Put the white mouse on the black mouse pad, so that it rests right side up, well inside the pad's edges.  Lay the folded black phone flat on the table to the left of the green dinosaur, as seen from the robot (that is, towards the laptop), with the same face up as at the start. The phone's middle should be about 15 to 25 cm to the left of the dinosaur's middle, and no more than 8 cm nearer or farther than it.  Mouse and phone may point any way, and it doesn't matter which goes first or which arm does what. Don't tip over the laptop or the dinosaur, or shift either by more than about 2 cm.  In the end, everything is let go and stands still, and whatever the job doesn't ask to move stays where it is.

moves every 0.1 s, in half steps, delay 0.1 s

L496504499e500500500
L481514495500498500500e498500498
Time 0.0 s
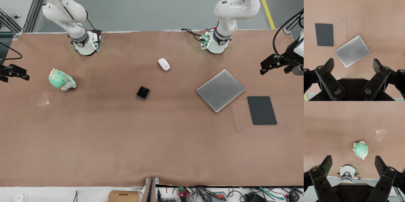C570 R357640324499599512401500489085e363589433 L620631327502600499400502494085e626587444

L459532491500496500500e494500497
L430552484498492500500e491502494
L399574483498488500500e487502492
L374594487498486498500e485502491
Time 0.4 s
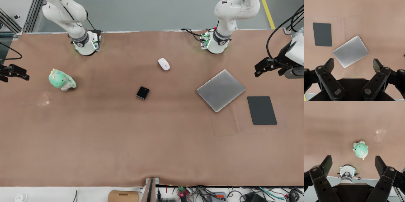C570 R357640324499599512401500489085e363589433 L614636326502600499400502493085e625587443

L355612496498484498500e481502491
L341626506498482498500e479504490
L330638522496480497500e477504492
L323646541496480497500e475504494
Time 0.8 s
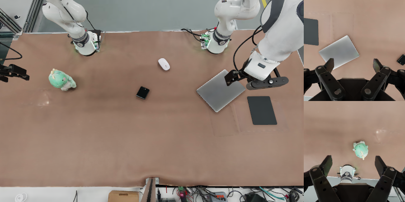C570 R357640324499599512401500489085e363589433 L591653325502600500401502485085e622588441

L319654563494478497500e472504497
L321660586495478495500e470504499
L326662607495478495500e467504503
L335662629494478497500e465504504
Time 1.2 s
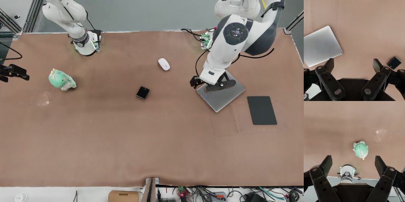C570 R357640324499599512401500489085e363589433 L561677335502600500403501474085e617589439

L348660647494478497500e464504506
L365656662494478499500e464504510
L386650676494480499500e463504514
L407642681494480499500e465504516
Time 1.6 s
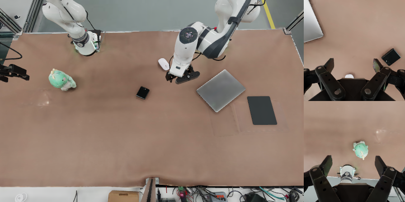C570 R357640324499599512401500489085e363589433 L535703360502600500407501464085e611590439

L429630681496482499500e467504517
L450618678496482501500e468504519
L470606669496482501500e473504518
L486594656496484501500e477502518
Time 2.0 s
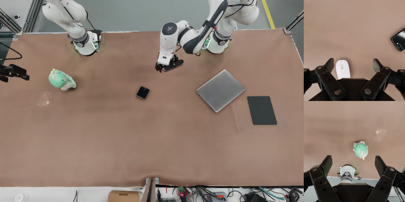C570 R357640324499599512401500489085e363589433 L522724390501600500411501455085e605591441

L497580641498486502500e481502517
L504566622498488502500e483502517
L508552601498490502500e487502516
L508536576498492502500e492500513
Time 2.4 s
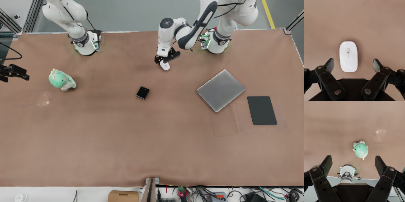C570 R357640324499599512401500489085e363589433 L520736413501600501414502449085e602591443

L506522548498494502500e496500510
L505510521e499500506
L501504506
hold
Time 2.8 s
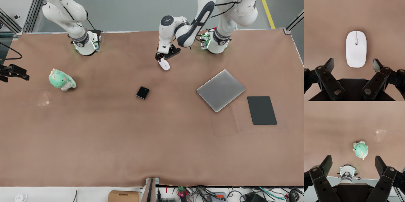C570 R357640324499599512401500489085e363589433 L521740421501600502415502447085e600592444

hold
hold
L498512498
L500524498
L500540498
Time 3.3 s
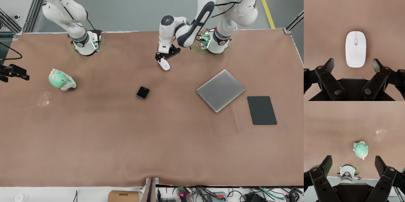C570 R357640324499599512401500489085e363589433 L521741421500600501416501446085e600592444

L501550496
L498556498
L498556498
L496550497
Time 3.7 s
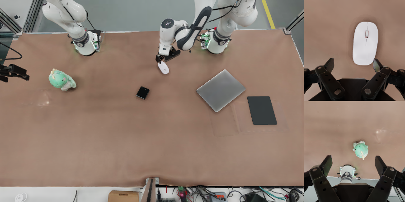C570 R357640324499599512401500489085e363589433 L522747421500600500416500446085e596594441

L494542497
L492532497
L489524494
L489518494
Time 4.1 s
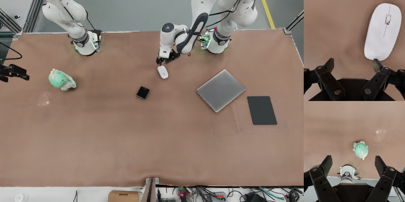C570 R357640324499599512401500489085e363589433 L523753421500600501416501446085e592597438

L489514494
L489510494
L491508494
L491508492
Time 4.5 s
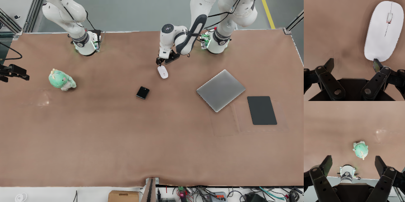C570 R357640324499599512401500489085e363589433 L522755421500600501416501446085e591598437

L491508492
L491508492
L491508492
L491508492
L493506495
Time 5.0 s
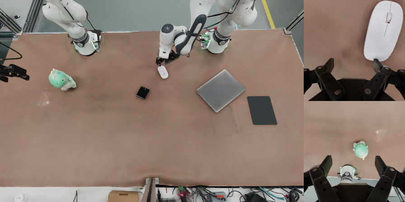C570 R357640324499599512401500489085e363589433 L522755421500600500416501446085e590598437

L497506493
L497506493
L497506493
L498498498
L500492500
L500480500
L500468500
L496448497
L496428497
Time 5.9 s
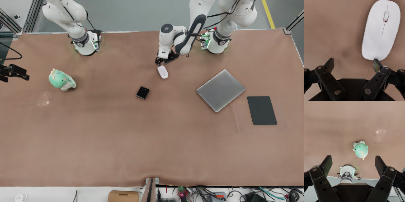C570 R357640324499599512401500489085e363589433 L521755421500600500416500446085e590598437

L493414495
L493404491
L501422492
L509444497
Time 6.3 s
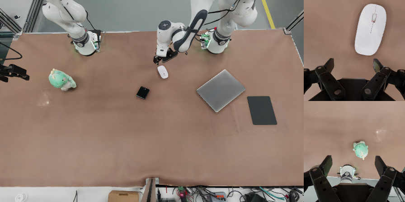C570 R357640324499599512401500489085e363589433 L517747419500600499417500445085e593596439

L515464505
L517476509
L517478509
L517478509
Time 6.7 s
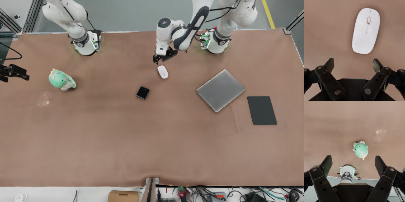C570 R357640324499599512401500489085e363589433 L516744418500600499417499445085e596594441

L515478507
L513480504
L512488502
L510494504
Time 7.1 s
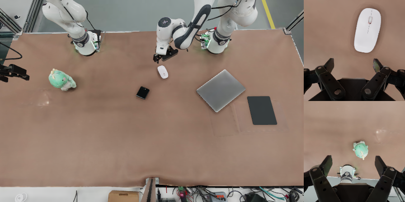C570 R357640324499599512401500489085e363589433 L518741419501600501416501446085e597593442

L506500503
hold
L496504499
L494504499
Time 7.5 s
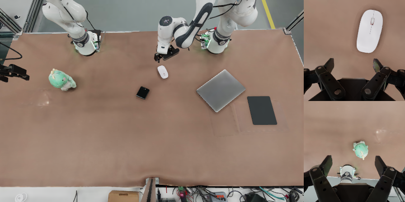C570 R357640324499599512401500489085e363589433 L519741419501600500416501446085e599592443

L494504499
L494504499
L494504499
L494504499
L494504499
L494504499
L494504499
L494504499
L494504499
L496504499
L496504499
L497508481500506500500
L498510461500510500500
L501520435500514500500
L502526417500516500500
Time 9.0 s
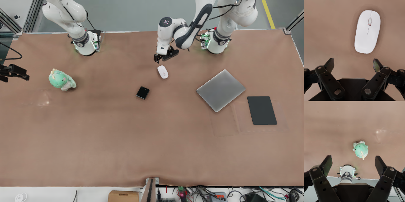C570 R357640324499599512401500489085e363589433 L518741417500600501414500448085e598593442

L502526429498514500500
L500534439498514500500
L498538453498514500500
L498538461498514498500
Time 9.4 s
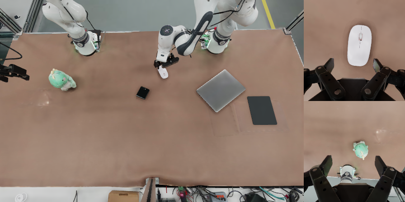C570 R357640324499599512401500489085e363589433 L519745407499600501411500453085e596596436

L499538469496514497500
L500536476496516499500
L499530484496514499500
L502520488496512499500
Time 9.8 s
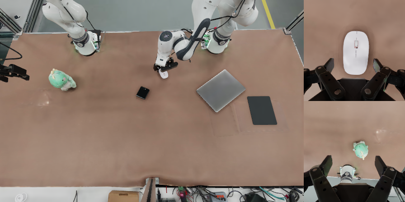C570 R357640324499599512401500489085e363589433 L519751403500600502409500459085e592599432

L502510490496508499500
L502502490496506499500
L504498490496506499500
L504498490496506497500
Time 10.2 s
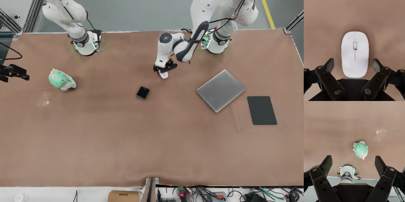C570 R357640324499599512401500489085e363589433 L518753403499600502408500461085e591600430

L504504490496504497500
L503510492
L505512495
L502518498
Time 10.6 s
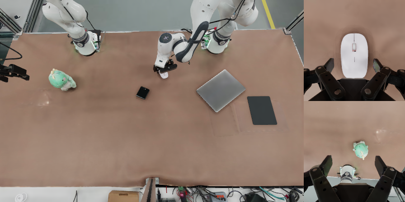C570 R357640324499599512401500489085e363589433 L519753402500600501407500463085e591600430

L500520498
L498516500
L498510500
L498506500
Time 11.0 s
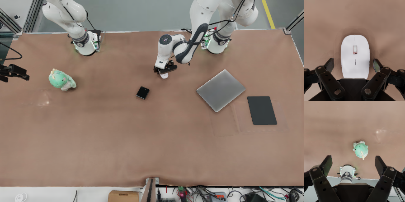C570 R357640324499599512401500489085e363589433 L519755402500600501407501463085e590601429

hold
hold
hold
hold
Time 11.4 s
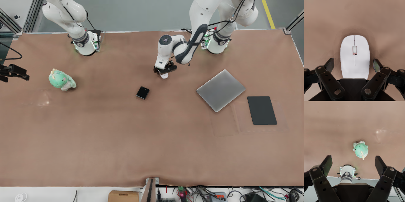C570 R357640324499599512401500489085e363589433 L519756402500600501407501464085e589602429

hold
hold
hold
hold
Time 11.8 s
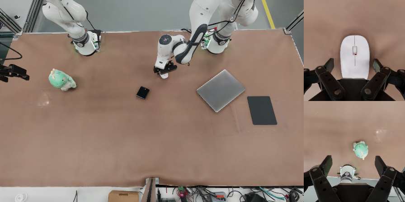C570 R357640324499599512401500489085e363589433 L519756402500600500407501463085e589602429

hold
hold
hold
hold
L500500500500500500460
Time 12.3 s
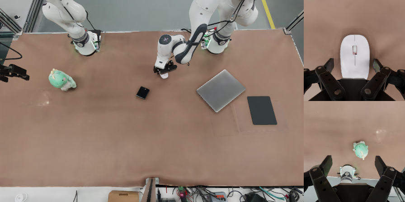C570 R357640324499599512401500489085e363589433 L519756402501600500407501462085e589602429

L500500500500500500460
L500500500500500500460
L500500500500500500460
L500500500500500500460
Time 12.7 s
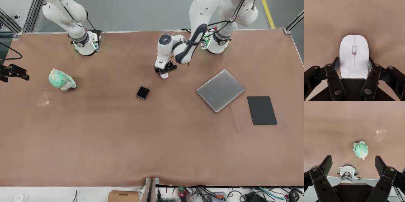C570 R357640324499599512401500489085e363589433 L519756402500600500407500462062e589602429

L500500500500500500460
L500500500500500500460
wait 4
L500486500
L500472500
L517448493
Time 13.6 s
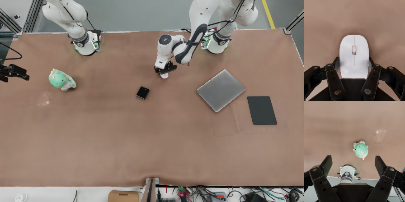C570 R357640324499599512401500489085e363589433 L519756402500600500407500462061e589601429

L536428488
L582418473
L622416462
L658430453
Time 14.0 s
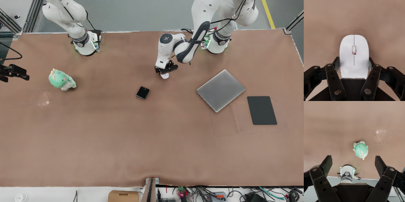C570 R357640324499599512401500489085e363589433 L521751398500600499408500461061e593599430

L674444452
L678460457
L673470458
L667476457
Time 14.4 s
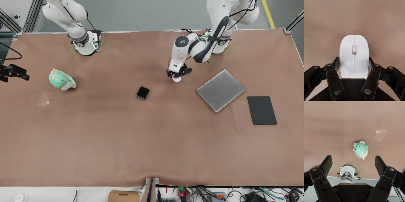C570 R357640324499599512401500489085e363589433 L543745388501600500408501461061e605593434

L664480454
L660480454
L658480453
L656480455
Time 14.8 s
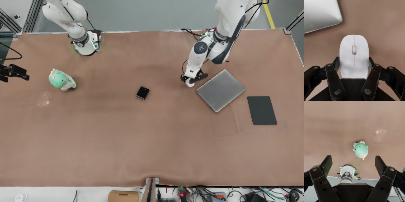C570 R357640324499599512401500489085e363589433 L567745378502600501408502461061e612590436

L653480457
L651480456499504506490
L649480456499504506490
L647480456
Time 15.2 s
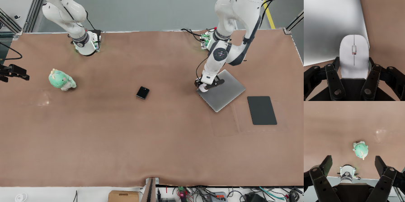C570 R357640324499599512401500489085e363589433 L593745367502600501408502462061e619590435

L645480455
L642480453
L638482448
L637486446
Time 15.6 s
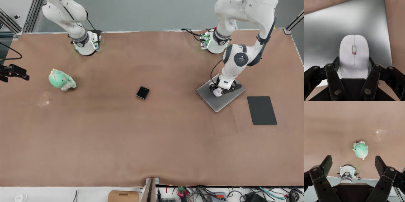C570 R357640324499599512401500489085e363589433 L614744360502600500408502462061e624590434

L637492446
L637498444
L638504440506502503490
L638506438505502505490
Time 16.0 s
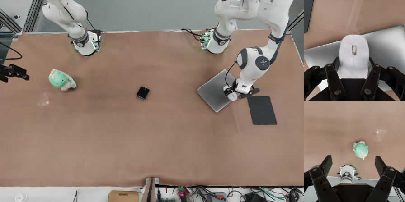C570 R357640324499599512401500489085e363589433 L636741351502600498408501462061e628591431

L638508438505502505490
L638508436503502505490
L636508436503502505490
L630510439503502507490
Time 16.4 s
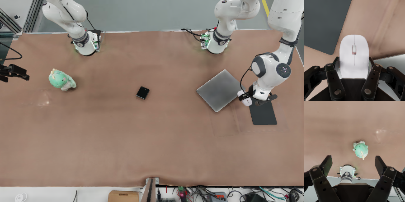C570 R357640324499599512401500489085e363589433 L659742341503600499408502461061e632594423

L624512440503504507490
L611516443503504509490
L602520446503504509490
L585526451503504509490
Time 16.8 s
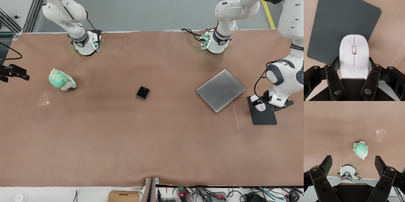C570 R357640324499599512401500489085e363589433 L679743333504600500408503461061e638600414

L572532455501502508490
L548542465500502510490
L529550474500504510490
L509548483500504510490
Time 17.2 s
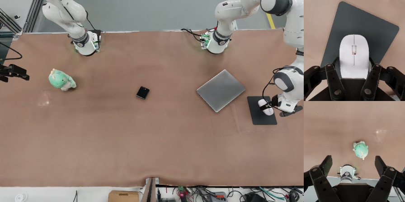C570 R357640324499599512401500489085e363589433 L692747328505600501408505461061e642607407

L498544488498504510490
L493528491496502510490
L491518490494502509490
L493506493494502509490
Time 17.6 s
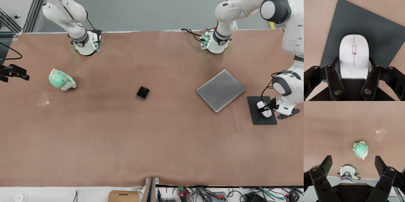C570 R357640324499599512401500489085e363589433 L693754327504600502408505462061e644611402

L493500493494502509490
L495498495496502510490
L495498495496502510490
L493498495496504510490
L492498497496504510490
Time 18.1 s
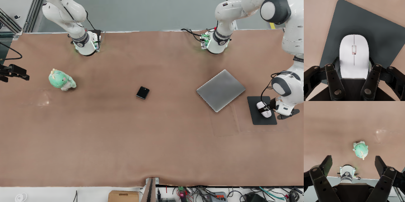C570 R357640324499599512401500489085e363589433 L693755326503600502408504461061e645612402

L494498499497502508490
L496498499
L496498501
L496498501
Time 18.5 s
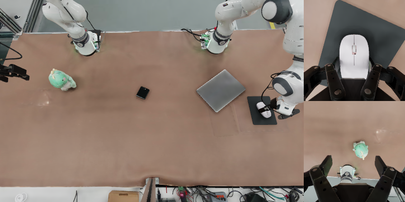C570 R357640324499599512401500489085e363589433 L693755326501600500408501462061e646612402

L496498501
L496498501
hold
hold
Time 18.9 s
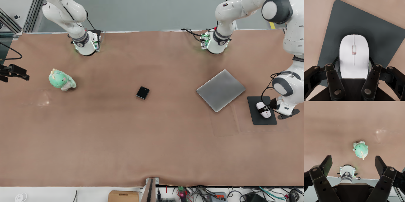C570 R357640324499599512401500489085e363589433 L692755326500600500407500462061e646612402

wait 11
L500494502500500500523
L500490502500500500523
L500470502500500500523
L500452502500500500520
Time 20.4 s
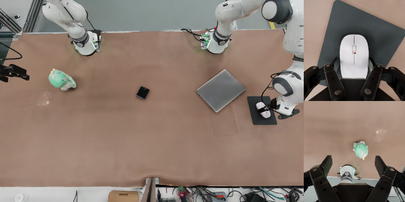C570 R357640324499599512401500489085e363589433 L692754326500600500407500462071e645611403

L502414502500500500507
L503382505
L503358507
L504346511
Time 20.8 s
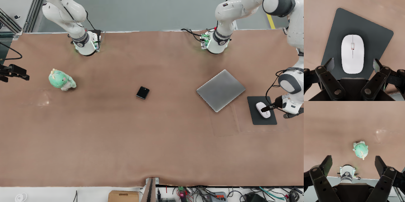C570 R357640324499599512401500489085e363589433 L692742325498600499407497462084e644606408

L506392513503500494500
L506442511503498492500
L508488512505498493500
L508516512506498491500
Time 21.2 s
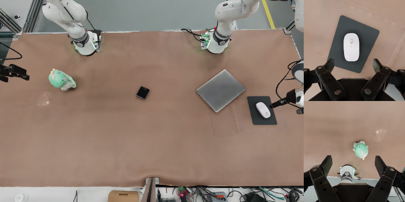C570 R357640324499599512401500489085e363589433 L691724325496600498407496463084e642599417

L511520510506498491500
L513518508506498491500
L512512502503498492500
L511510496
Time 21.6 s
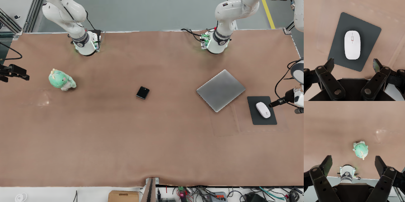C570 R357640324499599512401500489085e363589433 L691725326498600500407498463084e642599417

L509508493
L507506495
L505502497
L503498496
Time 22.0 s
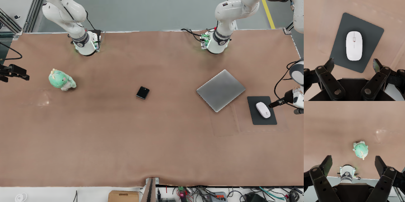C570 R357640324499599512401500489085e363589433 L692726326500600500407500463084e641599416

L501496496
L501496496
L501496496
hold
hold
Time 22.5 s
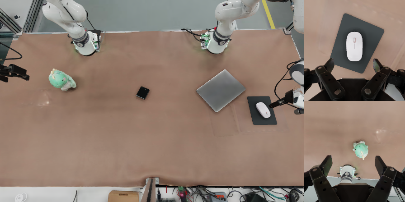C570 R357640324499599512401500489085e363589433 L692726326500600500407500463084e642599416

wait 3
R505504497e500500498
R518514491500502502500e503502494
R538532478499506504500e506504489
R565556464497512506500e512506480
R591580454497516508500e517508472
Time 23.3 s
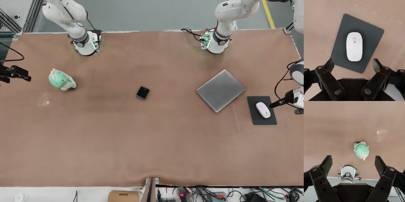C570 R360642322498599512400500490085e363589432 L692726326500600500407500463084e642599416

R612602450496518510500e522512467
R632616451496520510500e527514462
R649630458494522511500e533516461
R664640467492524513500e539518462
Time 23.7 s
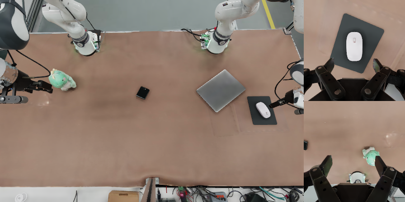C570 R379656315497599511400498499085e367591427 L692726326500600500407500463084e642599416

R678648481490524512500e545520463
R691654499490524511500e548522465
R698658519488524508500e554524468
R700660540489526506500e558524471
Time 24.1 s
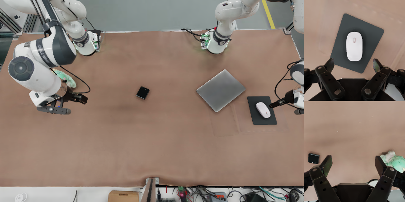C570 R413683313494600507401494514085e375595420 L692726326500600500407500463084e642599416

R699660560489526504500e561526476
R692656579489524502500e562526482
R683648595490524500500e563526486
R669640607490522498500e562526492
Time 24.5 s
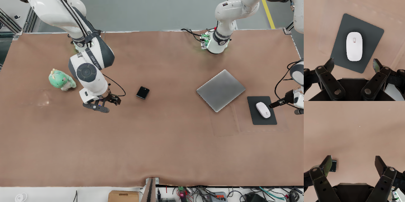C570 R442705322495600504403494525085e384599416 L692726326500600500407500463084e642599416

R651630616492520497500e559524498
R632618619493520495500e555522501
R610604616495518495500e548520504
R590588606495516495500e542518505
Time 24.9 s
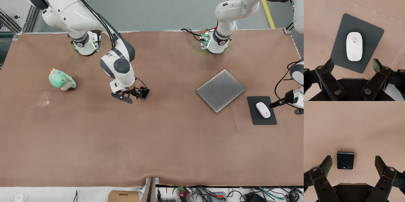C570 R468726341498600502406497535085e394603415 L692726326500600500407500463084e642599416

R568570590496512497500e534514506
R549552569496510497500e524510504
R527532543496508499500e514506502
R511516520496506499500e504502503
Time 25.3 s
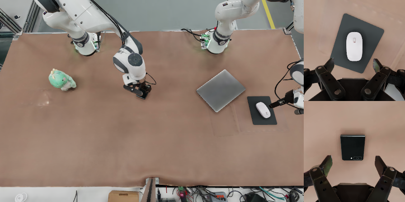C570 R480737356500600502409499541085e400606416 L692726326500600500407500463084e642599416

R499504504
R496500499
R494498499
R494500499
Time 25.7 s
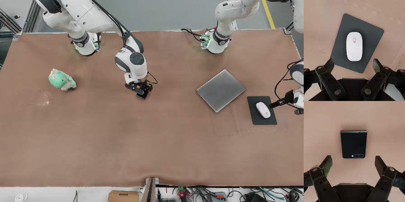C570 R482738358500600501409499542085e401607416 L692726326500600500407500463084e642599416

R494500499
R494500499
R494498501
R496496501
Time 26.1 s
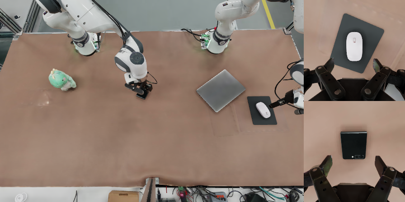C570 R481739357500600500410500543085e401607416 L692726326500600500407500463084e642599416

R498496502
R498494502
R498494502
R498496502
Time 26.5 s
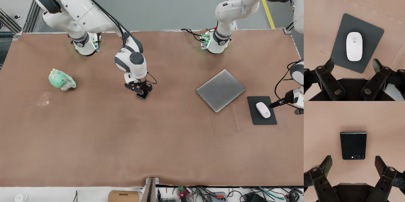C570 R481739357500600500410500543085e401607416 L692726326500600500407500463084e642599416

R498496502
hold
hold
hold
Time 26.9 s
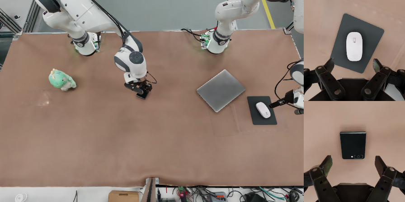C570 R481738358500600500410500543085e400606416 L692726326500600500407500463084e642599416

hold
R502518500
R502534498
R502556498
R505572495
R507570493
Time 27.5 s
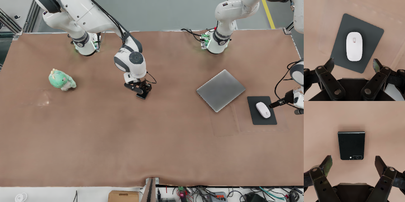C570 R480741359500600500410500543085e401607415 L692726326500600500407500463084e642599416

R508566489
R508558487
R511546486
R511536486
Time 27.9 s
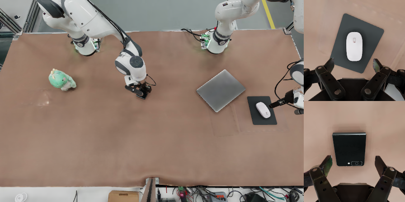C570 R480749359500600501410500543085e403610413 L692726326500600500407500463084e642599416

R511532486
R512524486
R512520486
R513516484
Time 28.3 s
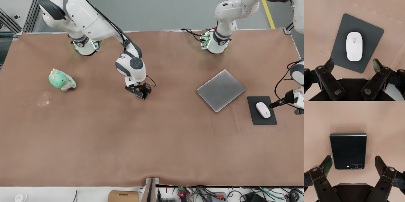C570 R479752359500600501410500543085e403611412 L692726326500600500407500463084e642599416

R513516484
R513516484
R512514486
R512518492
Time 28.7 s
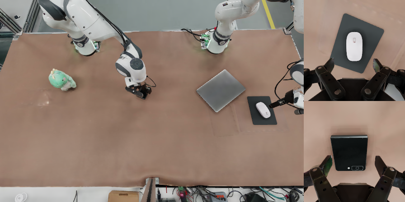C570 R480752358500600500410500543085e404612411 L692726326500600500407500463084e642599416

R507520495
R504516499
R500516498
R498514500
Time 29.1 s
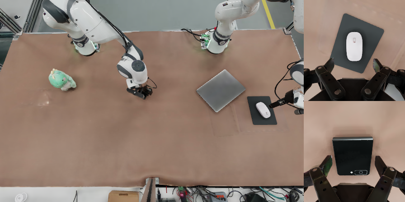C570 R481756358500600500410500543085e406615410 L692726326500600500407500463084e642599416

R498508500
hold
hold
R498494500
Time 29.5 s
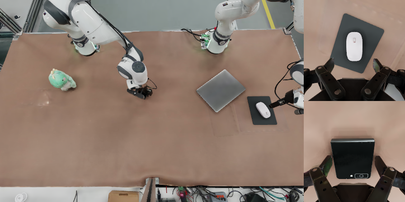C570 R481758357500600500410500543085e407616409 L692726326500600500407500463084e642599416

R498494500
R498494502
R498496502
R498496502
R498496502
R498496502
R498496502
R498496502
R498496502
R498496502
R496496501
R496498501
R495500503
R495500503
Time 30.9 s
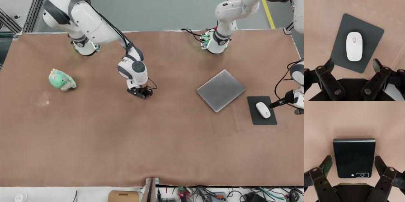C570 R481757357500600500410500543085e407616409 L692726326500600500407500463084e642599416

R495500503
R495500503
R495500503
R495500503
R497500504
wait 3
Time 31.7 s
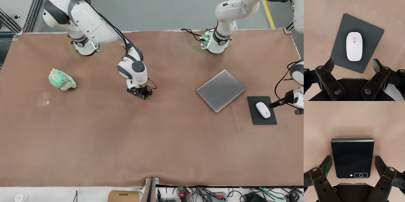C570 R481757358500600500410500543085e407616410 L692726326500600500407500463084e642599416

hold
R500500500500500500460
R500500500500500500460
R500500500500500500460
R498502500502500500460
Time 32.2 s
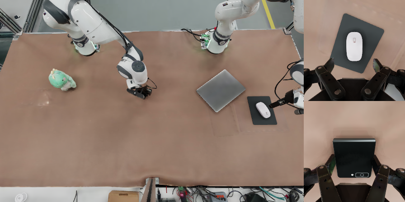C570 R481757358500600500410500543072e407615410 L692726326500600500407500463084e642599416

R500502500500500500460
R500500500500500500460
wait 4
R500488500
R500476500
R486452502500498500490
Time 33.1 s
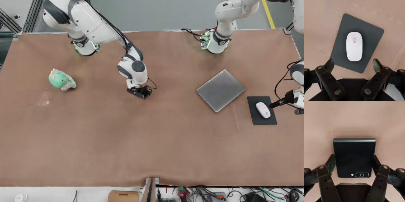C570 R481757358500600500410500543072e406615410 L692726326500600500407500463084e642599416

R475430504
R438422510500494498490
R404422518502492498490
R374438528503490496490
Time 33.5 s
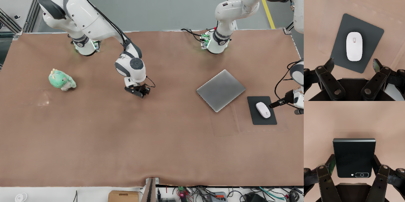C570 R476750357498600499409499542072e403610413 L692726326500600500407500463084e642599416

R358452535503490494490
R356468539503490492490
R360476539501490492490
R364482538501490492490
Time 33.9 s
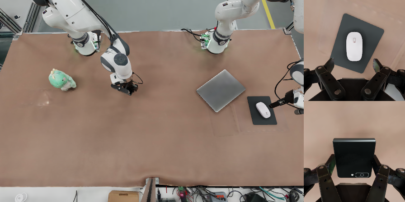C570 R454745360496600500408497539072e391600419 L692726326500600500407500463084e642599416

R368484535501490492490
R371482531499490492490
R372482527497490491490
R370482525497490491490
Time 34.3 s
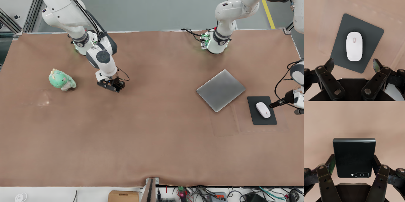C570 R432745366496600502406496535072e382594426 L692726326500600500407500463084e642599416

R367482522497490491490
R371486519495492491490
R378488514495492491490
R393496510493492493490
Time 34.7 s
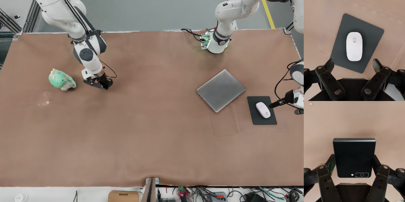C570 R410745371497600503405496531072e375590433 L692726326500600500407500463084e642599416

R403502508493490493490
R420512503493490493490
R433520499495490495490
R455530492495490495490
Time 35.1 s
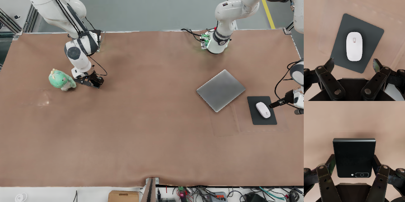C570 R394748375498600503404497528072e371589436 L692726326500600500407500463084e642599416

R474538486495490495490
R489542480495490495490
R498544477496492497490
R500536476496492497490
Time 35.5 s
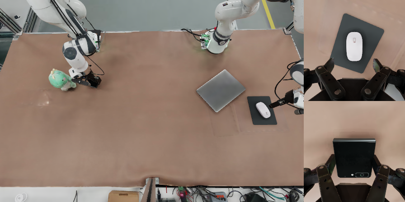C570 R390752377499600502403499525072e371589433 L692726326500600500407500463084e642599416

R502526474496494497490
R505514470494496497490
R504506466494496497490
R504502464494496499490
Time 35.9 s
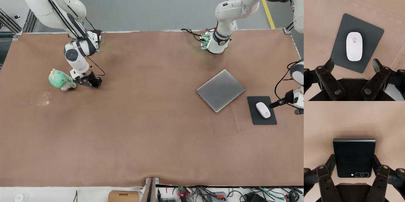C570 R389756378499600503403499524072e372591428 L692726326500600500407500463084e642599416

R504500466494496499490
R504500466494496499490
R507502473
R507504483
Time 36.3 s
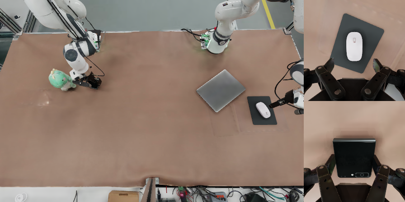C570 R389756375500600500403499523072e372591427 L692726326500600500407500463084e642599416

R505504493
R502504498
hold
hold
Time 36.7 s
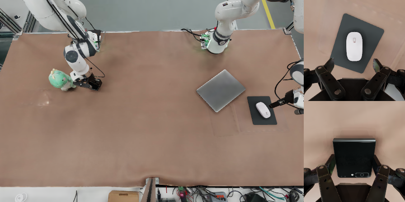C570 R390757373500600500402500522072e372592425 L692726326500600500407500463084e642599416

hold
R500496502
R500496502
R500496502
R500496502
R500496502
R500496502
R500496502
R500496502
R500496502
R500496502
R500496502
R500496502
hold
R499498504
R499500504
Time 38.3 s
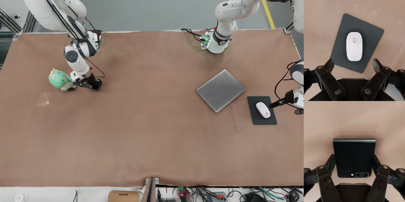C570 R390756373500600500402500522072e372592425 L692726326500600500407500463084e642599416

R499500506
R499500504
hold
hold
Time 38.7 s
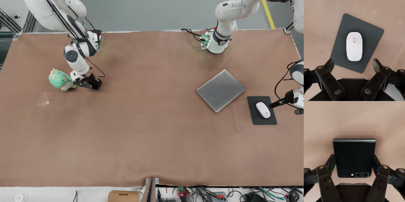C570 R390756373500600500402500522072e372592426 L692726326500600500407500463084e642599416

hold
hold
R500498500502502500514
R500494500502502500513
R500474500502502500513
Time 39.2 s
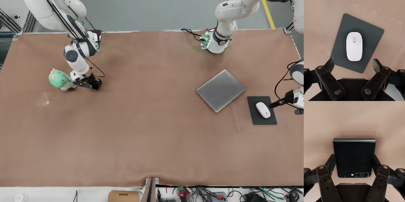C570 R390756374500600500402500522074e372592426 L692726326500600500407500463084e642599416

R500454498500502498510
R500414500
R500382502
R497356506
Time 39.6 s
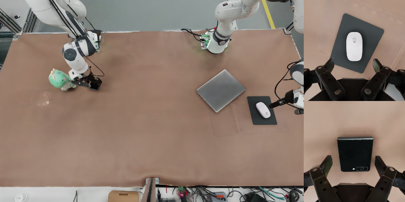C570 R390750373499600500403499523085e370589434 L692726326500600500407500463084e642599416

R497342508
R498384510
R502434511
R505480509
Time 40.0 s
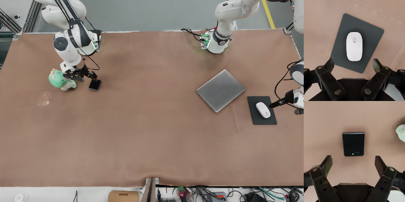C570 R389728372498600499403499524085e364586458 L692726326500600500407500463084e642599416

R507508507505496497500
R510516504507496497500
R511514498505496497500
R511512496505496497500
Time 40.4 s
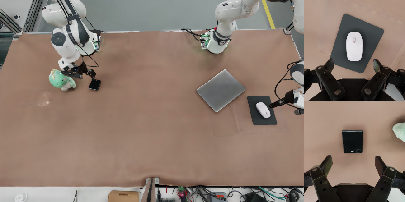C570 R389726374499600498403499523085e363586464 L692726326500600500407500463084e642599416

R507510493
R504504488
R502500486
R500498488
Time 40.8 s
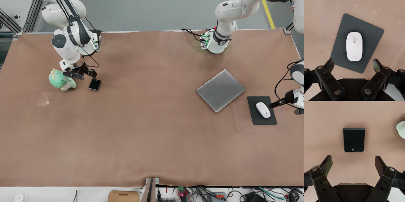C570 R390728375500600501402500522085e363586461 L692726326500600500407500463084e642599416

R499498494
hold
hold
hold
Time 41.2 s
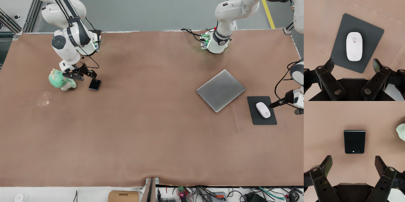C570 R390728373500600500402500522085e364586460 L692726326500600500407500463084e642599416

hold
hold
hold
hold
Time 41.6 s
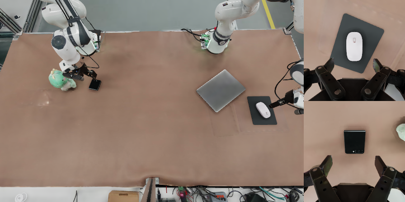C570 R390728373500600500402500522085e364586460 L692726326500600500407500463084e642599416

hold
hold
hold
hold
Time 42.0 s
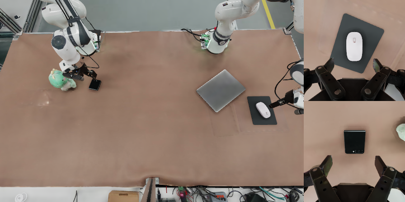C570 R390728373500600500402500522085e364586460 L692726326500600500407500463084e642599416

hold
hold
hold
hold
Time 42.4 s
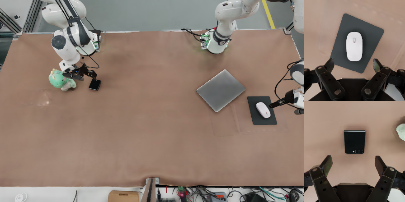C570 R390728373500600500402500522085e364586460 L692726326500600500407500463084e642599416

done
